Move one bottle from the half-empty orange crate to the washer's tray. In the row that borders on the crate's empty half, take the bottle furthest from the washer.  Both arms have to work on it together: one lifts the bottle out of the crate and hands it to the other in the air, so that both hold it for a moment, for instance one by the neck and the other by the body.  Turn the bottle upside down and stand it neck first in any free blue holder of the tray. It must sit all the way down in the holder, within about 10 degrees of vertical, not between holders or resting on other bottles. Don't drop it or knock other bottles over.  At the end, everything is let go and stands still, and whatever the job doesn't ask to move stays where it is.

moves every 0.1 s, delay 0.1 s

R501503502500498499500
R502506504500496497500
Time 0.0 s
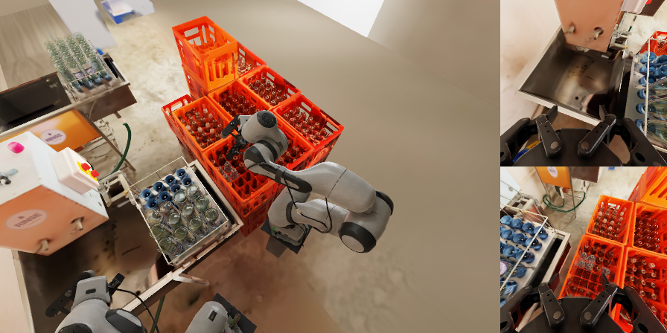C560 R479716399461588526554499584089e593670301 L377714249459588525555502583090e511672179

R505515510500491494500
R508523516501487490500
R510531522501482486493
R511536526501479484493
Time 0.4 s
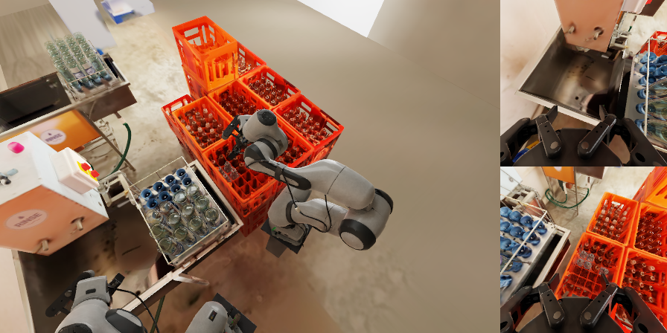C560 R481720401463590524547496588089e592668303 L377714249459588525555502583090e511672179

R510537527501478483490
R508536529501477482500
R506533531501477482493
R506532533501476482500
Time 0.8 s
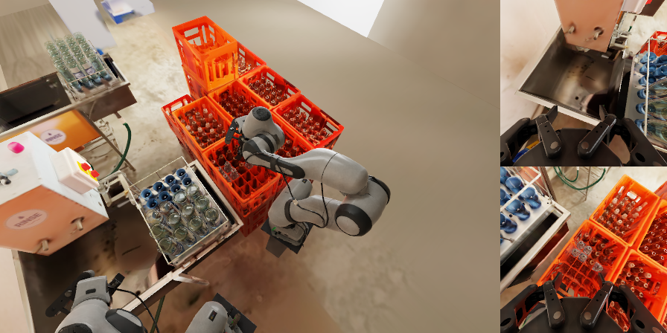C560 R486733407474595517525490596079e588661311 L377714249459588525555502583090e511672179

R506533534502476482493
R507533535502476482500
R507534535502476482493
R507534534502476482500
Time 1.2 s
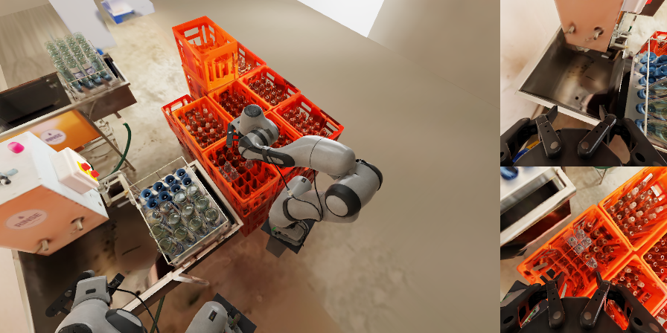C560 R490744415487598513500487599072e580653321 L377714249459588525555502583090e511672179

R507534535502477482493
R508534535502476482500
R508534535502476482493
R508535536502476482500
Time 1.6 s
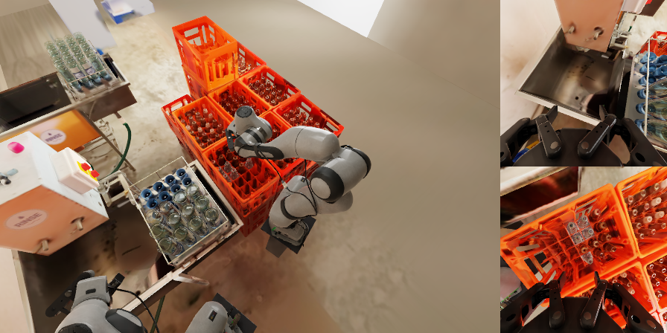C560 R494755423500599512475488596065e569647331 L377714249459588525555502583090e511672179

R508533535502477483493
R506530532502480485500
R505524528502483487500
R503519524502485489500
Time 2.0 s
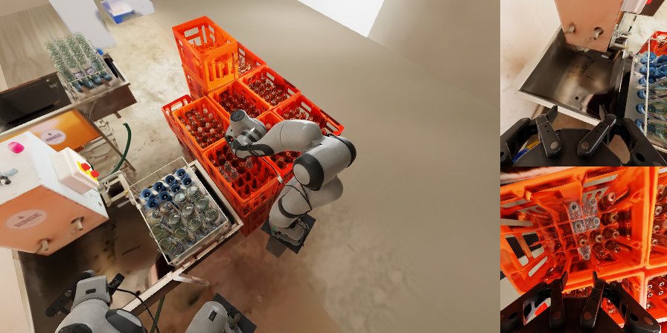C560 R497765430513598514454493589057e558644340 L377714249459588525555502583090e511672179

R502514521502487491500
R501510519502489493500
R501508517501491494500
R501506515501492495500
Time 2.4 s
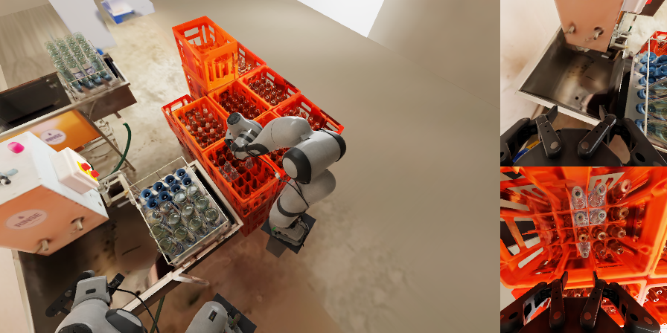C560 R499771434519597516444497583057e551644345 L377714249459588525555502583090e511672179

R500504514502493495500
R499504513502493495500
R499505513502493496500
R499505513502493496500
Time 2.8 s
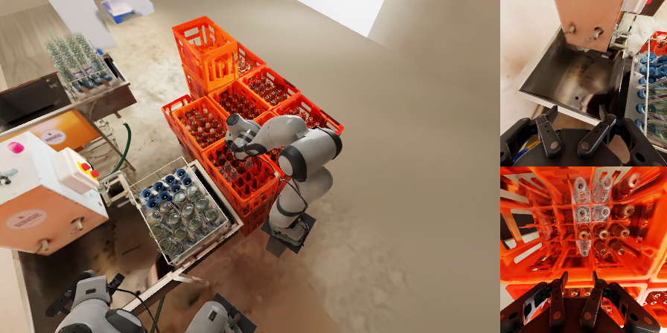C560 R500773436522596517440499580057e548644347 L377714249459588525555502583090e511672179

R499504512502495497500
R498502510502496497500
R498500509502497498500
R497498509501497498500
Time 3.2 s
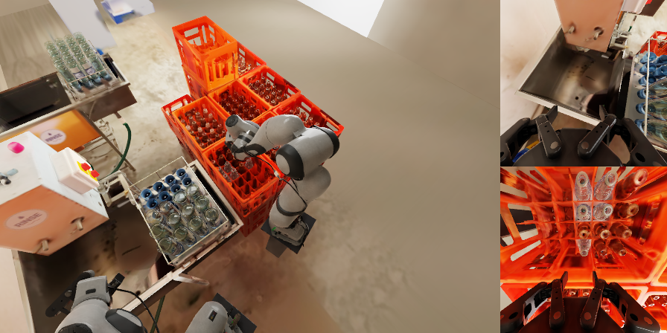C560 R500775437523596518438500578057e546644348 L377714249459588525555502583090e511672179

R497498508501498499500
R497498508
R498499506
R499499504
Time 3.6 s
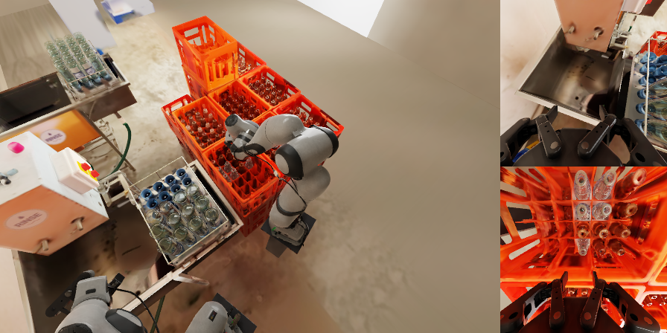C560 R500774438523595519437500577057e546644348 L377714249459588525555502583090e511672179

R500500502
hold
hold
hold
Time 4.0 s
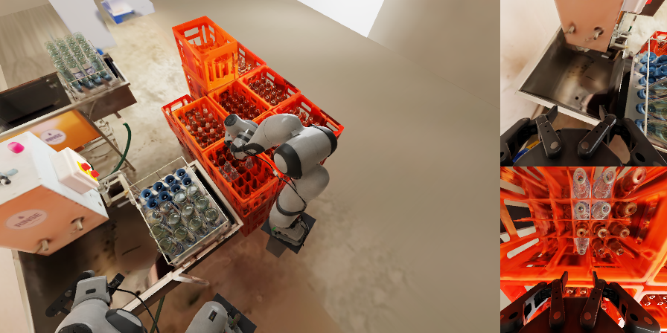C560 R499774439524595519436500577057e544644349 L377714249459588525555502583090e511672179

hold
R500507499
R499514499
R498529498
R498542496
R498543495
R499546494
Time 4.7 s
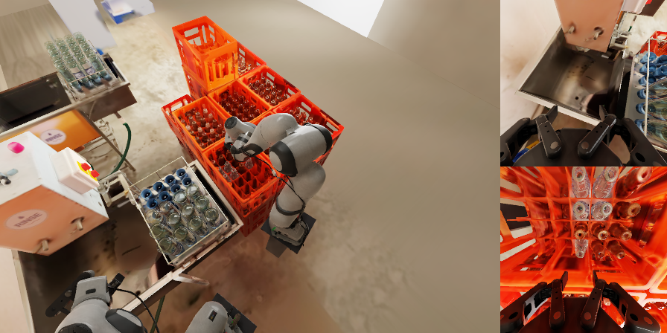C560 R499780440523595520435500576057e540645352 L377714249459588525555502583090e511672179

R500543495
R500538496
R501529496501503500500
R502524496501503501500
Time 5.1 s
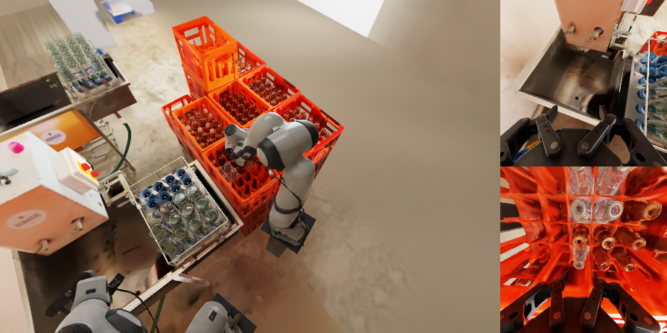C560 R498792439524595519434502575057e531647358 L377714249459588525555502583090e511672179

R502519497501503501500
R501516497501503501500
R502514497501504501500
R502513498501504501500
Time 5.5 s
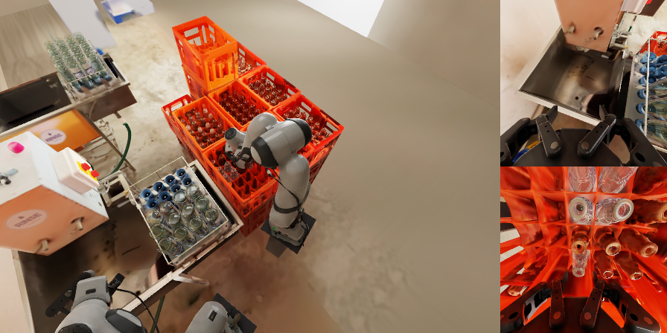C560 R498798439525595519433502575057e526649361 L377714249459588525555502583090e511672179

R501513498501504501500
R501511499501503501500
R501510499502503501500
R501510500502504501500
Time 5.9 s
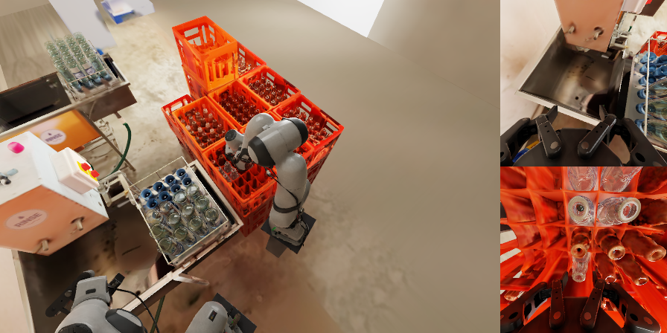C560 R498801438525595519434502575057e524650362 L377714249459588525555502583090e511672179

R501507500501504502500
R501505500501504502500
R501503500501504502500
R501502500501504501500
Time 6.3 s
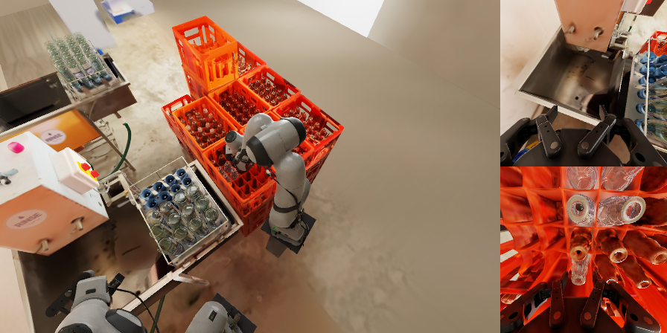C560 R498803438524595520433502575057e523651363 L377714249459588525555502583090e511672179

R501501499501504501500
R501501499501504501500
R501501499501503501500
R501501499
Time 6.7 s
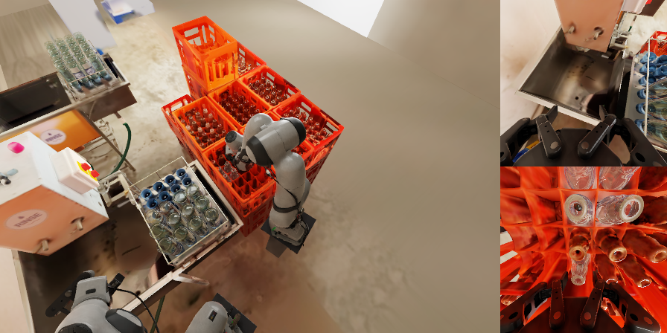C560 R498803439524595520435501576057e523651363 L377714249459588525555502583090e511672179

R501501499
R501501499
R500501498
R500501498
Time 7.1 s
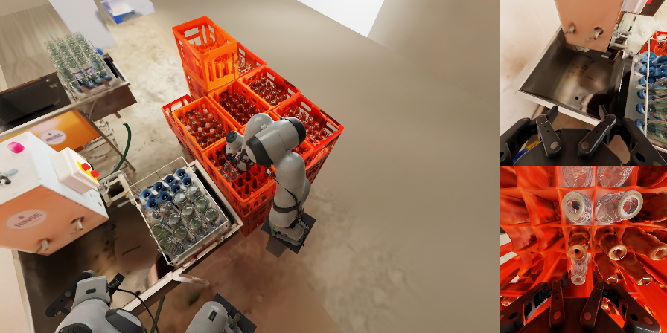C560 R498803439524595520436500577057e523651364 L377714249459588525555502583090e511672179

R500501498
R500500498
R500500498
hold
R501500498499500500460
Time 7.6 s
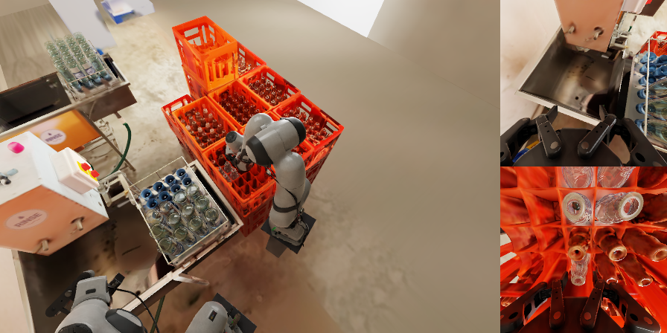C560 R498803439524595520436500577057e523651364 L377714249459588525555502583090e511672179

R501500499500500500460
R500499499500500500460
R500499499500500500460
R499499500500500501468
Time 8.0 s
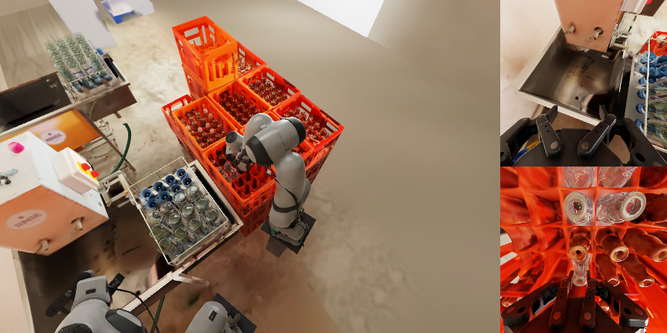C560 R499804438524595520436500577031e523651364 L377714249459588525555502583090e511672179

R499499500500500501468
R499499500500500500468
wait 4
R499496499
R498492499
R496479497
R494466496
R493452495
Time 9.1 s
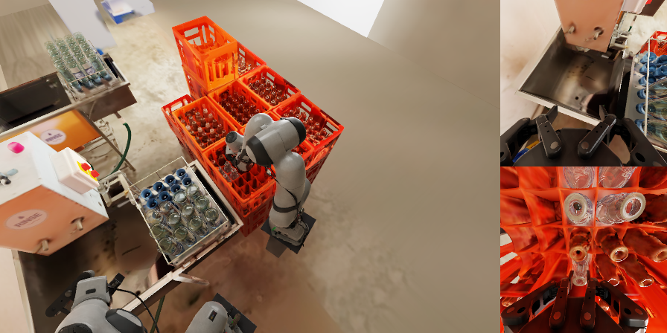C560 R498803438524595520436500577031e524650363 L377714249459588525555502583090e511672179

R493441495500501501490
R493437494500502501490
R492436492499504502490
R491437490498506502490
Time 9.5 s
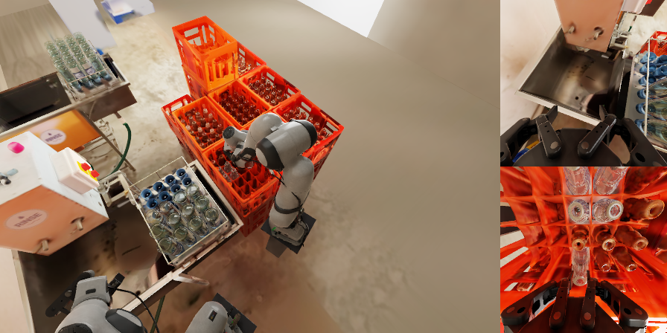C560 R498792438526594521437500578031e531647358 L377714249459588525555502583090e511672179

R490439489498508502490
R490452491497506501490
R489453491497509501490
R490453490497512501490
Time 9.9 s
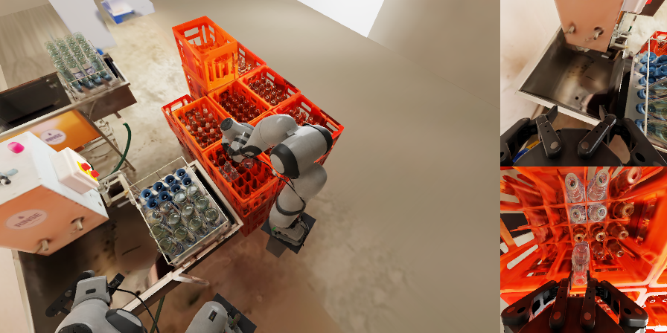C560 R496775437526594520443498582031e542644349 L377714249459588525555502583090e511672179

R490448490497515500490
R490456491497512500490
R489453489495513501490 L501498502501500499500
R489452487493515502490 L502496504501501498500
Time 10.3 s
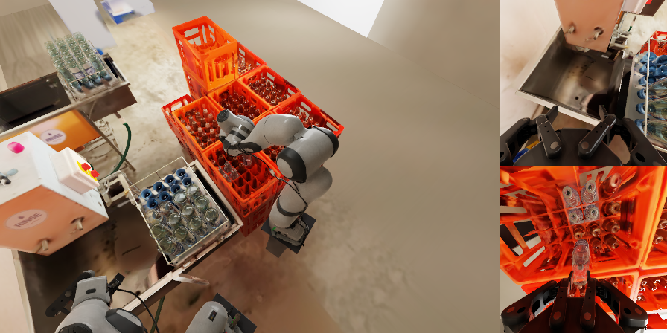C560 R495764436528595517453498588031e547644346 L377714249459588525555502583090e511672179

R489451486492515502490 L502495506502501498500
R485448483489515503490 L505488513504503494500
R482447478485515504490 L508481521505504491500
R483458480486512504490 L508481519505504491500
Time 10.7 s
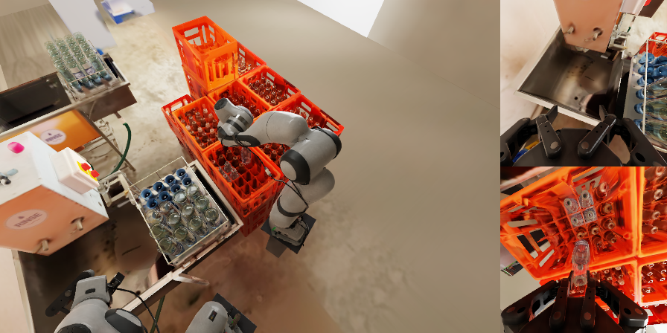C560 R494754434529595509465502594031e548643344 L378713250459588526555501583090e511672179

R481458478483511505490 L510473527507506488500
R479458476479511506490 L513466535509507484500
R477455473475512507490 L517457544512509480500
R475451475473512508490 L518450550513511478500
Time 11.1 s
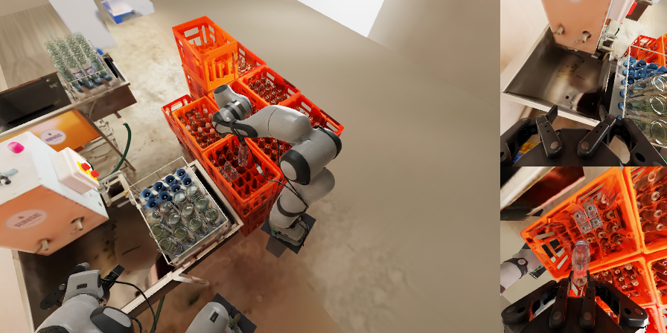C560 R491741427524597489480515597031e548643345 L382706258471589535559488580090e504668177

R473451478473511508490 L518449554513511476500
R472451479473510508490 L518449555513511475500
R472455481475509508490 L516457552512510477500
R474458483476508508490 L515463548510509479500
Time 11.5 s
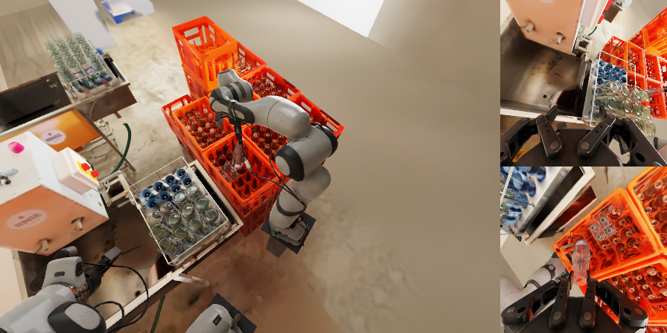C560 R488730420515593468492534594031e545644348 L387693272491587549562467571090e493661176

R476462485479507508490 L514470542509508482500
R478462486480507508490 L516474541509507482500
R478460485480507508490 L517475541509507482500
R478460484480507507490 L517478539509507483500
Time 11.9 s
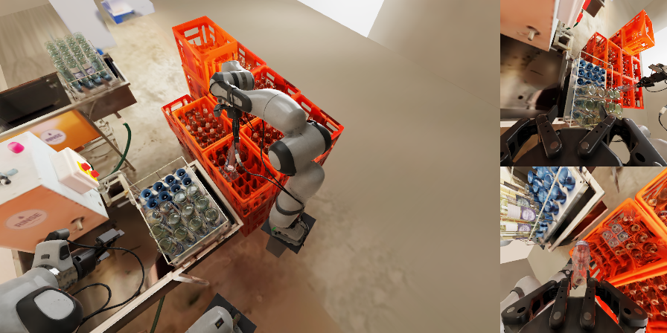C560 R483720415504585448499552585031e540645352 L392684287513580559560447559090e479653179

R477459484480508507490 L517480541509507483500
R477458484480509507490 L518481543509507483500
R477460485481508507490 L517483541508508484500
R478458484481508508490 L517484542508508484500
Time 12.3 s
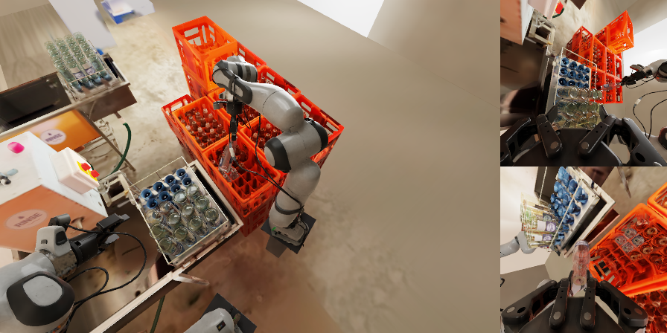C560 R480711410495575435504566575031e538645355 L397680299529571565554432550090e471650183

R478457484481509508490 L517483543509509483500
R479457484481508508490 L516484542509508484500
R480456484481508508490 L515484542510509485500
R480455484481508509490 L515484543511509485500
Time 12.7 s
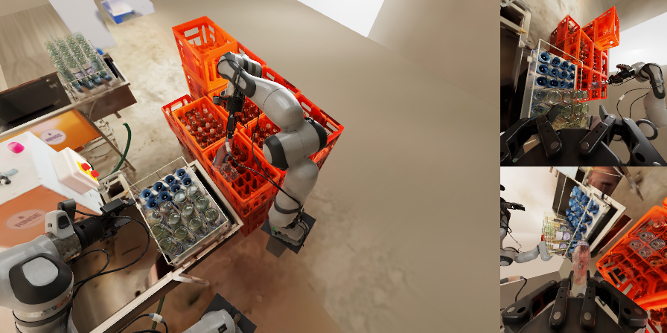C560 R476703406484564425508577564030e537646357 L403676312544559568544420541090e464647188

R481456485481508508490 L515484541511509486500
R481456485481508509490 L515484542511509486500
R482455484481508509490 L515484543511510486500
R482457483481508509490 L514484541510509486500
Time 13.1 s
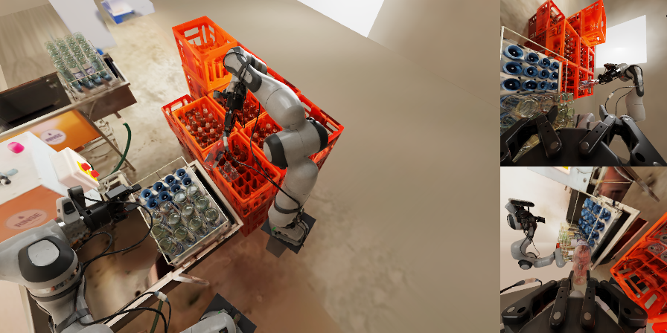C560 R473695403475553419510585552030e538646357 L407674323555546570535412531090e458645194

R483456481480508510490 L514484543510509486500
R484455479480509510490 L514484544511509486500
R486454479480509510490 L514484542511509487500
R488451477480509511490 L513485541511508488500
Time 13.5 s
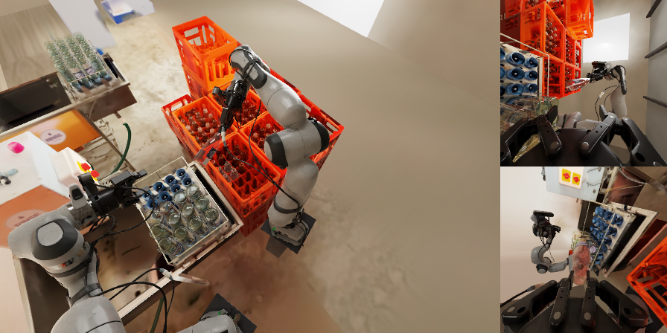C560 R468686399464537414511593535030e539646357 L413670338567528569521404518090e451644205

R490450476481509511490 L511486538510508489500
R491451477482508511490 L509486533509507490500
R494458481486507510490 L506489524507505493500
R493462484488507510490 L504490519507504494500
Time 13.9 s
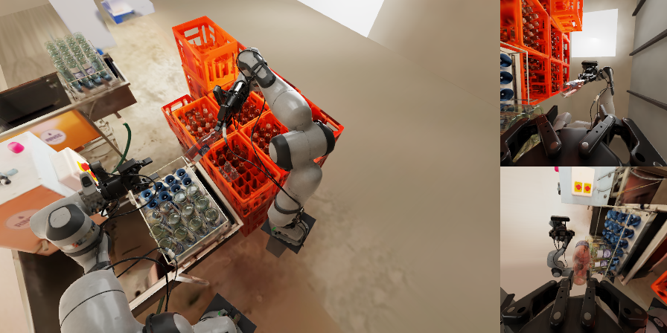C560 R465678395456522413510598520030e543645354 L417667349574514566510401510090e447644216

R492465487489507510490 L503489515507504495500
R491466489489507509490 L503488512506504496500
R491467490490506509490 L503490511505503497500
R492468491491505509490 L502491510505503497500
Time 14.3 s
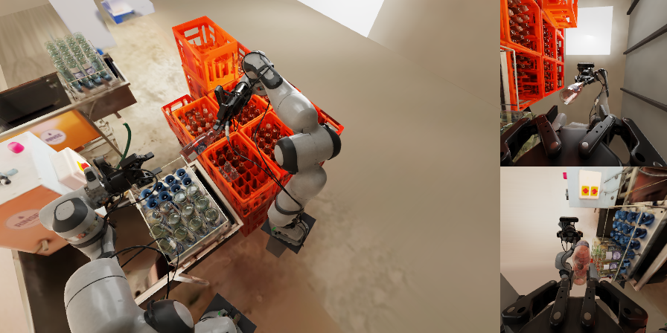C560 R464673392451514414508599511030e547644351 L419666354576507564504400506090e446645221

R492470492492504508490 L502492508505502497500
R492471492493504508490 L502492508505502497500
R492471492493505508490 L502493508505502498500
R492470492493505508490 L502492508505503498500
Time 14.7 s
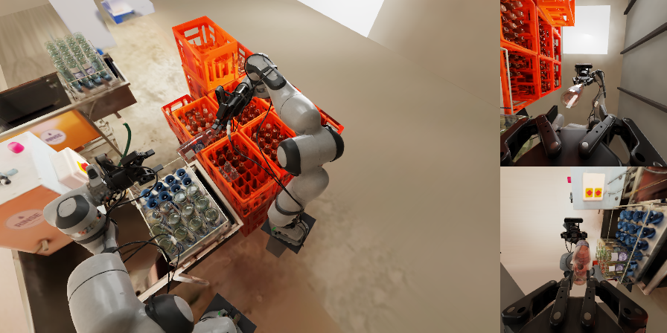C560 R463671391448508415506600506030e549644349 L420665356577504564501400504090e445645224

R493472493494504508490 L502493506504502499500
R495474494495503507490 L501494504503502499500
R495476496496502507490 L500494502503501500500
R495477497497502507490 L500494501503501500500
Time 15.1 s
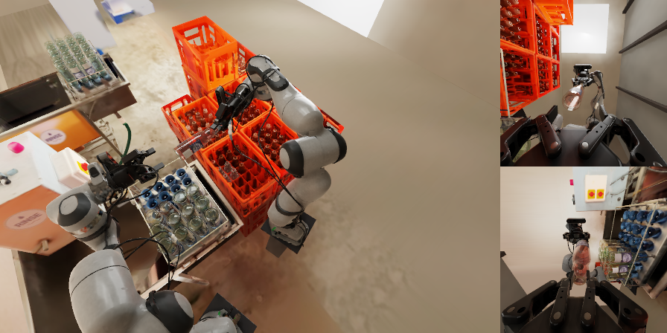C560 R463669389446506416506600503030e551644348 L420665357578502563500400503090e445645226

R494477498497502507490 L500493501503501500500
R494477498497502507490 L500494501503501500500
R496480498497502506490 L500495501503501500500
R498486498498501504490 L499498501
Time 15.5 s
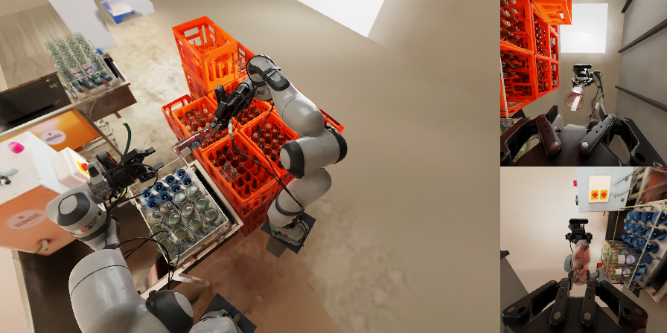C560 R462666389445503416503600501030e551644347 L420664357578501563500400502090e445645226

R499492499
R499497500
hold
R498501501
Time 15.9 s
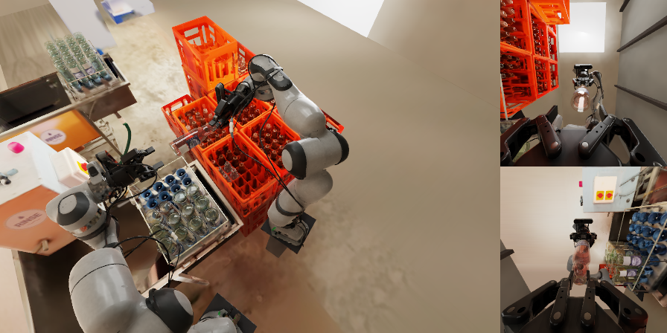C560 R462663389445500417500600500030e552644346 L420664358578500562500400500090e444646227

R499502501
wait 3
L507500503
L513500507
L523500514
L528501519500498500500
L529502521499497500500
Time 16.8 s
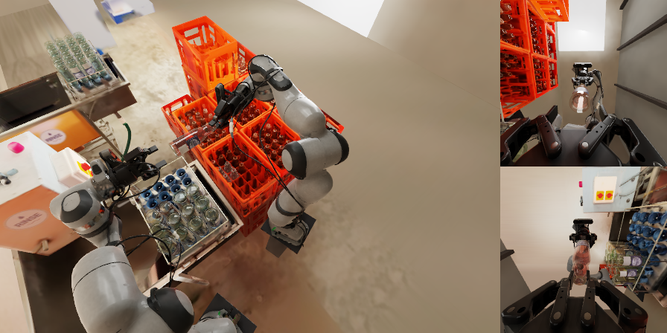C560 R461663388445500417500600500030e552644346 L423663360579500561500400500090e445646227

L522502515499497500500
L518502511499497500500
L514501508499497499500
L512501507500497499500
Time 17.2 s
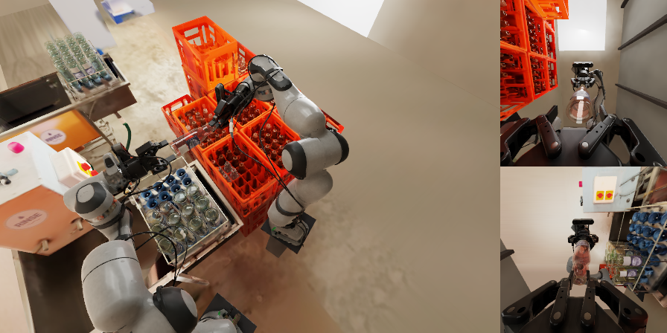C560 R461663388445500417500600500030e552644346 L430664366579501561501400500090e446646228

L512501506500497499500
L511501506499497500500
L510502506499497500500
L509501504499497500500
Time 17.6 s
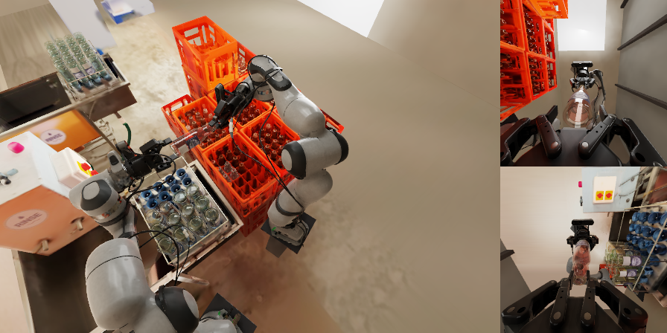C560 R461664389445500417500600500030e552644346 L433664368579500561501400500090e446646229

L508501504499497500500
L509501504499497499500
L507500503500497499500
L505501502500497499500
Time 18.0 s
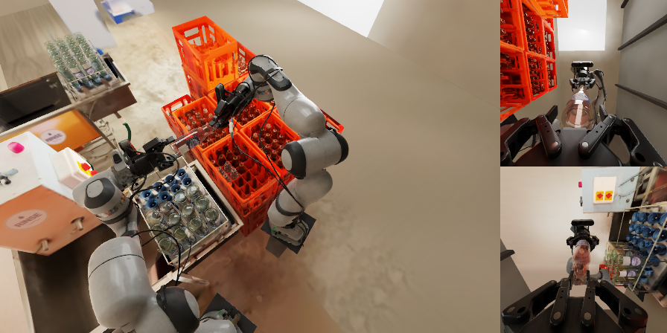C560 R461664389444500417500600500030e552644346 L435664369579501561501400500090e447646229

L503501500499497500500
L502502499499497500500
L502502499499497500500
L502502499
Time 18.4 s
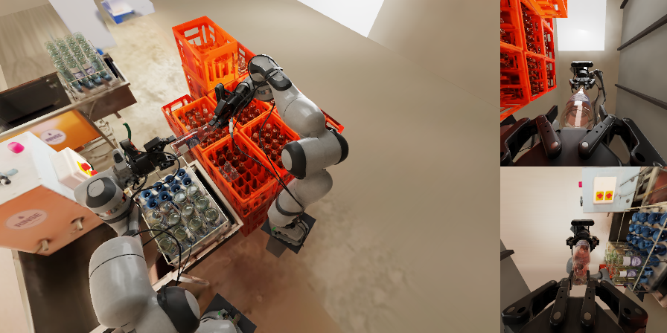C560 R461664389445500417500600500030e552644346 L436664370579500561500400500090e447646229

L503501498
L502499496
L501498495
L500498496
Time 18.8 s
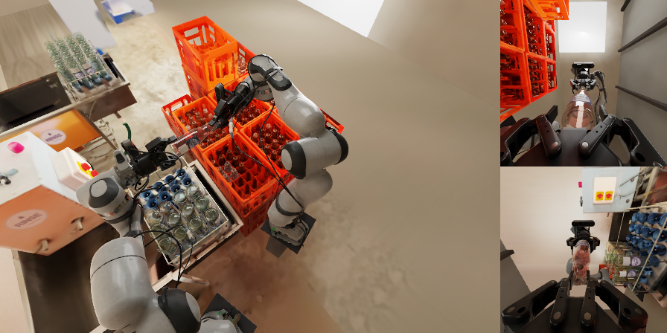C560 R461664389445500417500600500030e552644347 L436664370578501563500400500090e447645228

L499500498
hold
L499502501
L499501502
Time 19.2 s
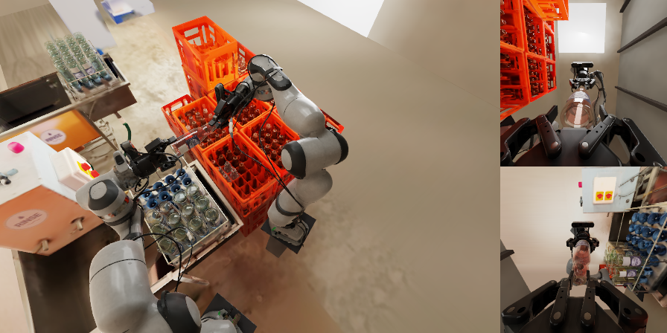C560 R461664389445500417500600500030e552644347 L437664369577500563500400500090e448645226

L499501502
L499501502
L499501502
L499501502
L499501502
L499501502
L499501502500500500460
L499501502500500500460
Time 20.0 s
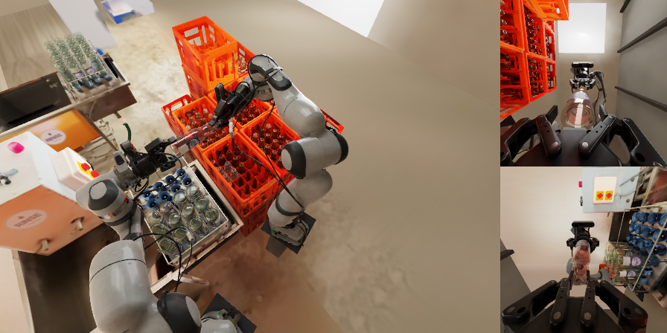C560 R461664389445500417500600500030e552644347 L436664369577500563500400500090e448645226

L500501502500500500460
L500501502500500500460
L500500501500500501460
L500500501500501501460
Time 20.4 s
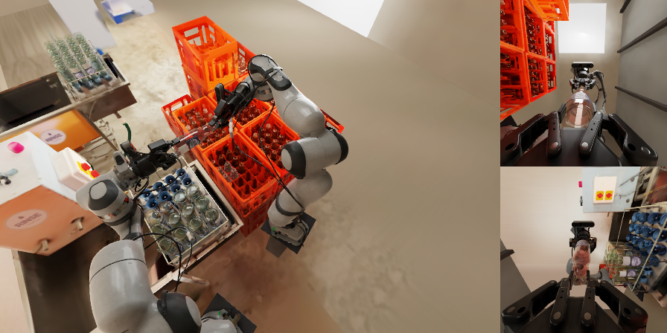C560 R461664389445500417500600500030e552644347 L436664369577500564500400500059e448645226

L500500501500501501460
hold
hold
hold
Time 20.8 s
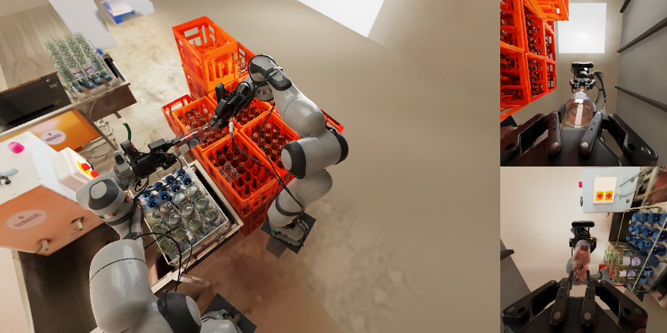C560 R462664389445500417500600500030e552644347 L436664370577500563500400500059e448645227

hold
R499500498
R499500498
R499500498500500500532
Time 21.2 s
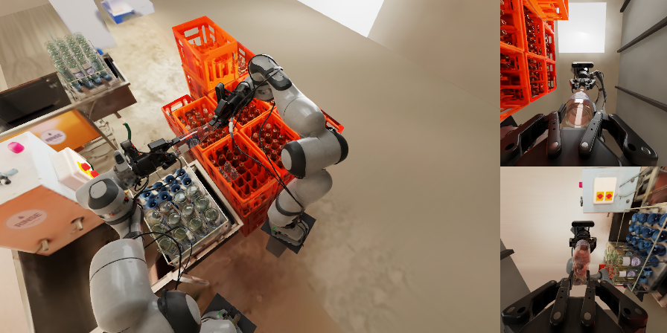C560 R462664389445500417500600500030e552644347 L436664370578500563500400500059e447645227

R499500498500500500532
R501500499500500500532 L498501498
R502500502500500500525 L497499497
R509501509500501500513 L493495493
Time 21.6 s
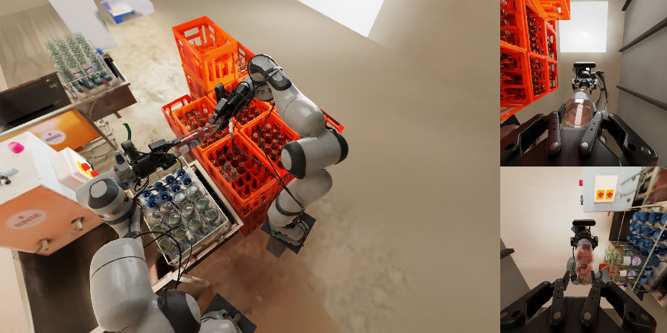C560 R462663388446500416499600500056e552644347 L436666370578502563501400502059e447645228

R514502515 L490492489501500500490
R522502522 L486496486498500503490
R527503528 L482500484495500507490
R525504527 L480507484490500512490
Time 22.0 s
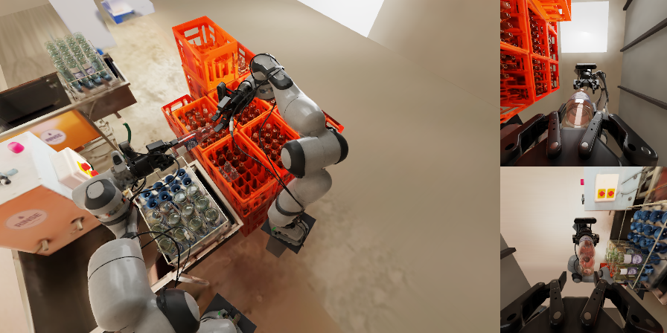C560 R465662390446498416498600499063e551644348 L433667369578505563505400503059e447645228

R520507524502502498500 L480506485487499514490
R511510517502502498500 L481505487485499515490
R505511511502501498500 L482504489484498517490
R503511507502501498500 L482505491484498517490
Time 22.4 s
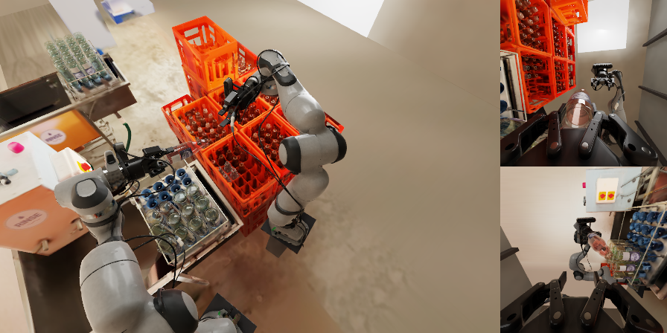C560 R470661395445498416498600498063e550644350 L427674364576528559523404516059e446645227

R503511506 L481506493484497518490
R503510506502501498500 L481507494484497518490
R503510506502501498500 L481508496484497518490
R503509506 L482508497485497518490
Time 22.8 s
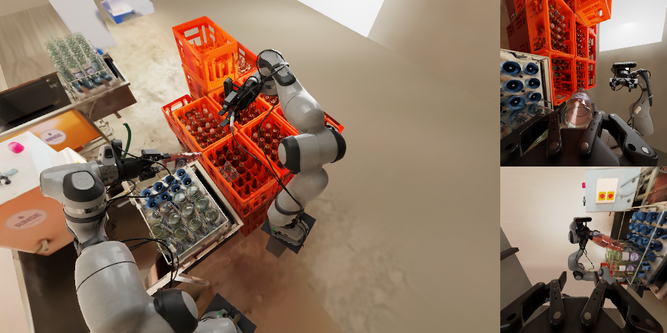C560 R470662395445498416498600499063e550644350 L420680359566554552543416532059e446646228

R503507505 L483508498485498519490
R502504503 L484508497485498519490
R501502501 L485508496484498519490
L486508495484498518490
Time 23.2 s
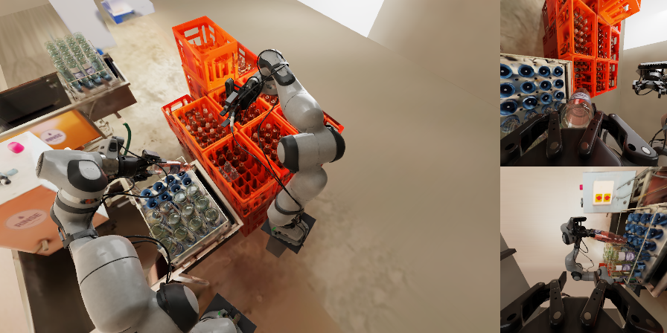C560 R471664397444500417500600500063e549644351 L413686357551576541561435546059e446646231

L487507494484498518490
L487508494484498519490
L487508494484498519490
L488507494485498519490
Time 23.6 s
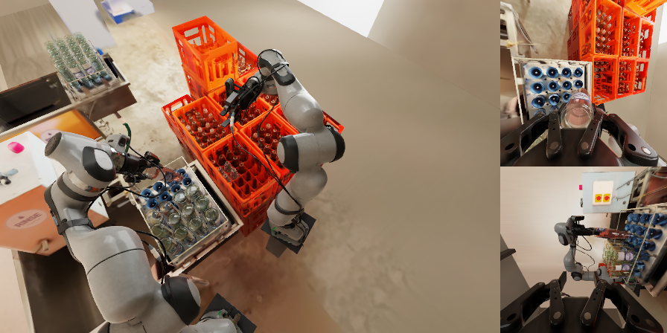C560 R471664397444500417500600500063e549644351 L406693354532591525572459556059e446648236

L490506495487498517490
L493503497490498513490
L496501497492498510490
L497499497493498509490
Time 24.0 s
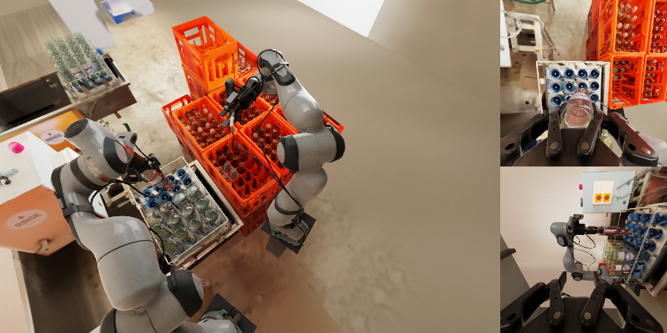C560 R471664397444500417500600500063e549644351 L401698352515598512578481560059e446649240

L498497496494498508490
L500496497495499507490
L502495498496499506490
L502496498496498506490
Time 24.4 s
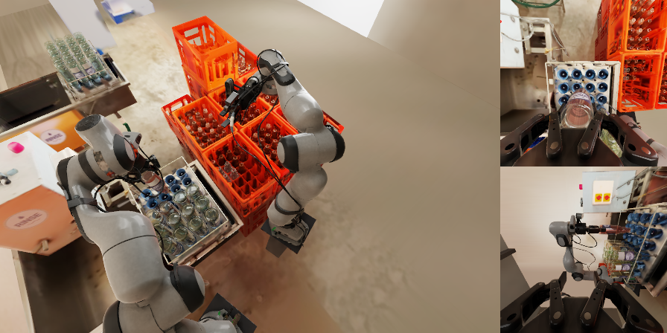C560 R471664397445500417500600500063e549644351 L398700351506600504579492561059e447650243

L502496497496498506490
L503495498497498505490
L505493499499499503490
L507492500
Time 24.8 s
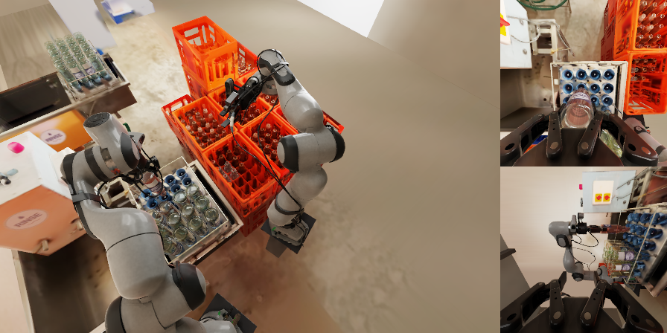C560 R471664397445500417500600500063e549644351 L396701350501600500579500561059e447650244

L507491500
L507491499
L507491499
L507492499
L506494498
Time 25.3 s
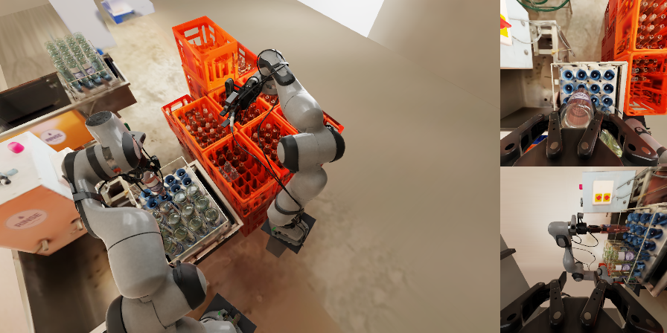C560 R471664397445500417500600500063e549644351 L397701351500600500579500561059e447650245

L504496497
L502498496
L500499496
L500500497
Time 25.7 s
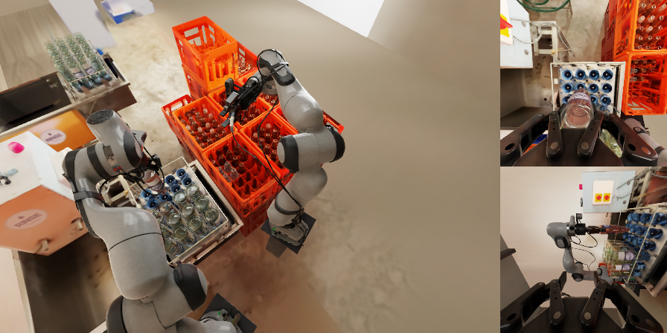C560 R471664397445500417500600500063e549644351 L398699351499600500579500562059e448650244

L500501497
L500502498
L500503499
L501502499
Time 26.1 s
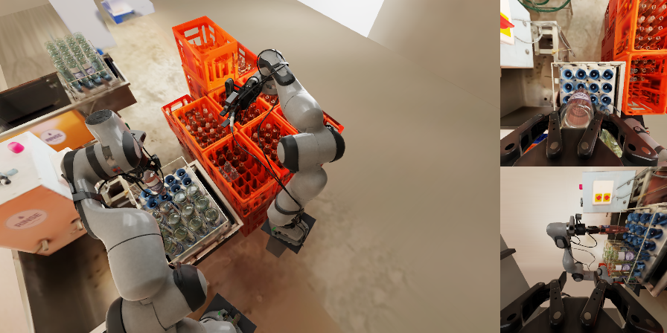C560 R471664397445500417500600500063e549644351 L398699350499600500579500562059e448650244

hold
hold
hold
hold
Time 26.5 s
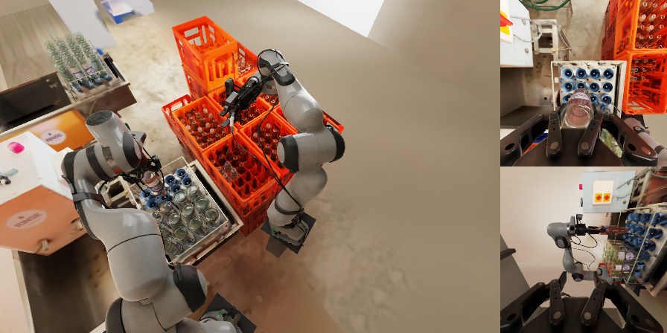C560 R471664397445500417500600500063e549644351 L398699350500600500579500562059e448650244

hold
L499501502
L499501502
L497503501
L496506501
L495508500
L495508499
L495507498
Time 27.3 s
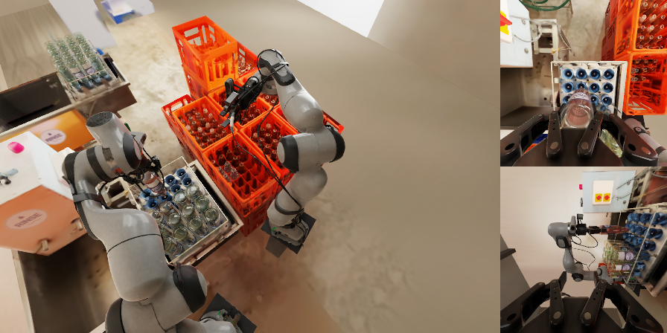C560 R471664397445500417500600500063e549644351 L397701350500600500578500562059e448650243

L496506498
L497503498
L497501499
L497500499
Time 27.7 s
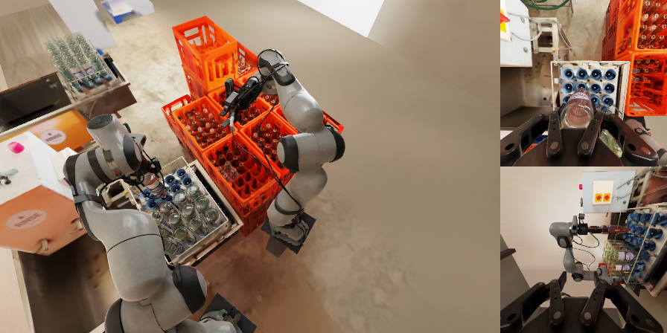C560 R471664397445500417500600500063e549644351 L397703349500600500578500562059e448650243

L497499500
L497499500
L498499500
L498500500
L498500500
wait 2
L499504500
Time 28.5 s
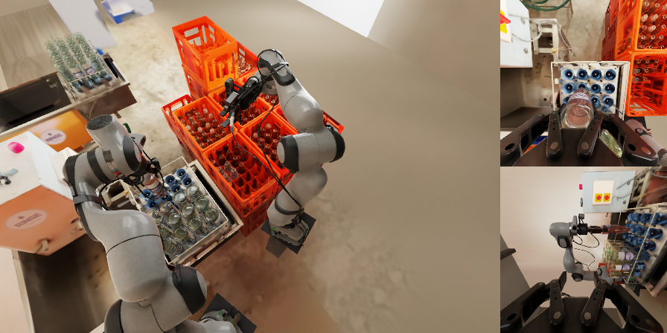C560 R471664397445500417500600500063e549644351 L396702349500600500578500562059e448649242

L499509500
L500520500
L501526500
L502523499
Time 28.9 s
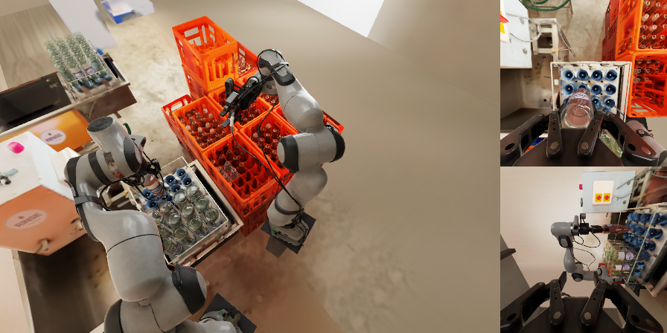C560 R471664397445500417500600500063e549644351 L396705349499600501579500562059e448649242

L502521499
L503517500
L502515500
L502512500
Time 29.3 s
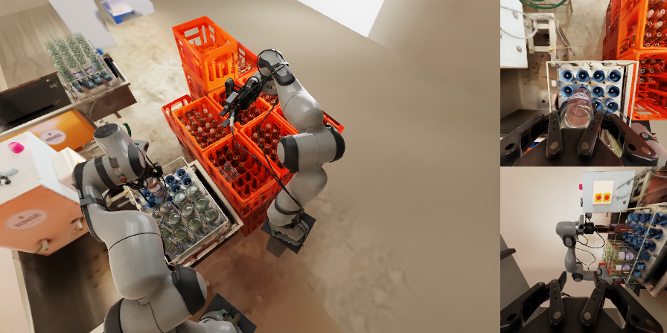C560 R471664397445500417500600500063e549644351 L395713350500600500579500562059e448649242

L502510500
L502506500
L502506500
L502506501
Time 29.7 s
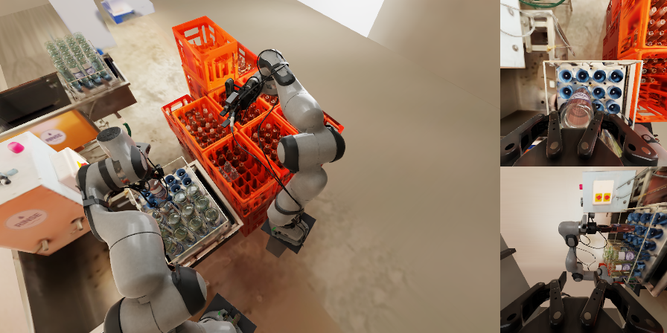C560 R471664397445500417500600500063e549644351 L395716350500600500579500562059e448649242

L501507501
L501506501
L501504501
hold
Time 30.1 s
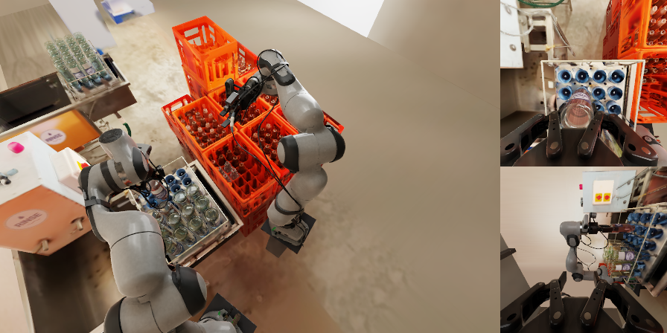C560 R471664397445500417500600500063e549644351 L395718350500600500579500562059e448649242

hold
hold
L501501500500500500531
L501500500499500500531
L501500500499500500531
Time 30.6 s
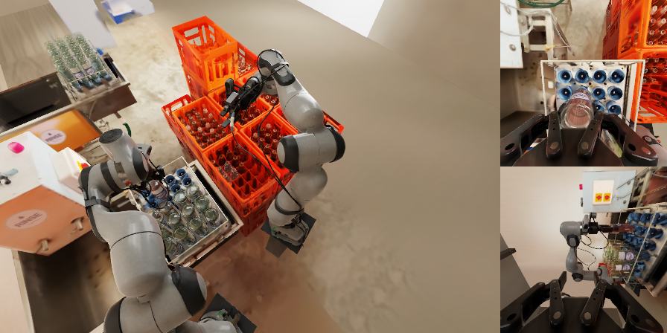C560 R471664397445500417500600500063e549644351 L395718350500600500579500561062e448649242

L500500500499500500524
L500495500499500500512
L500490500
L500475500
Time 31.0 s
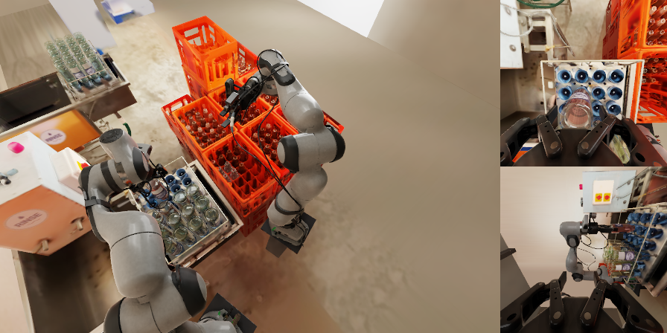C560 R471664397445500417500600500063e549644351 L396718350499600501579500561089e448649242

L500461499
L500448498
L500441498
L500447500
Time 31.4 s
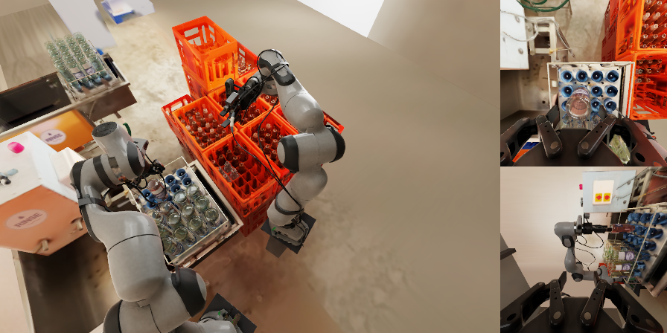C560 R471664397445500417500600500063e549644351 L396709350499600502579500561089e448649241

L499456502
L499476505
L499492507497500499500
L499503509497500499500
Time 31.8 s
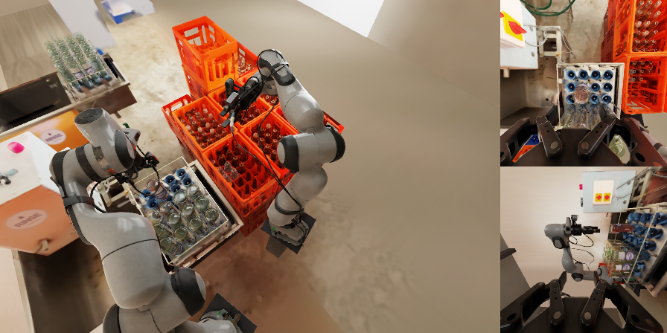C560 R471664397445500417500600500063e549644351 L396692348498600503579500562089e447649242

L500507508497500498500
L500506507497500498500
L501504506497500498500
L501502506
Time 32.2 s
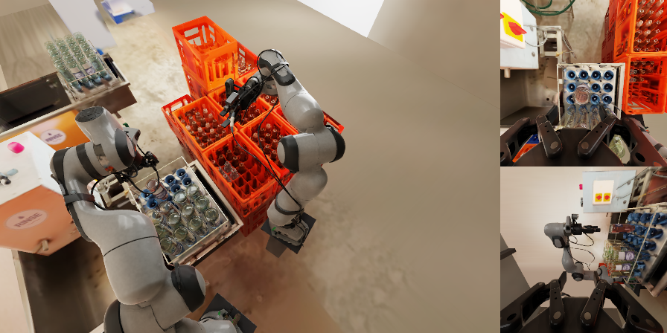C560 R471664397445500417500600500063e549644351 L395693349498600501579501562089e447650244

L502500506
L501498504
L501497501
L500497499
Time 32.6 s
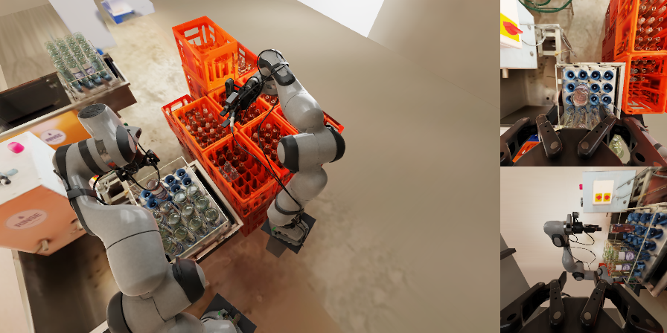C560 R471664397445500417500600500063e549644351 L395694351499600499579501562089e446652247

L500498498
L501500498
L501501498
L501501498
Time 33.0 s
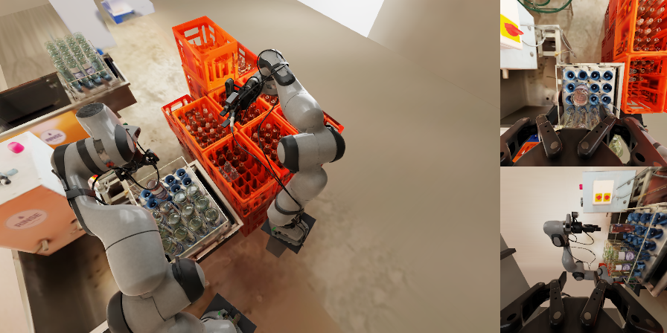C560 R471664397445500417500600500063e549644351 L395693351500600500579500562089e446652248

L501501498
L501501498
L501501498
L501501498
L501501498
L502501498
L502500498
L502499499
L502499499
hold
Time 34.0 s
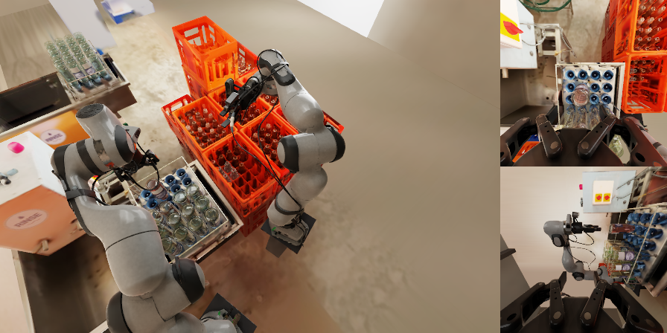C560 R471664397444500417500600500063e549644351 L395694350500600499579500562089e446652247

hold
hold
L498500502
L498500502
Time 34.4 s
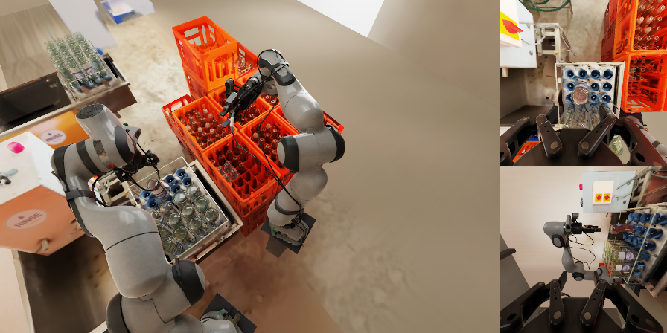C560 R471664397444500417500600500063e549644351 L396693350500600499579500561089e446651247

done
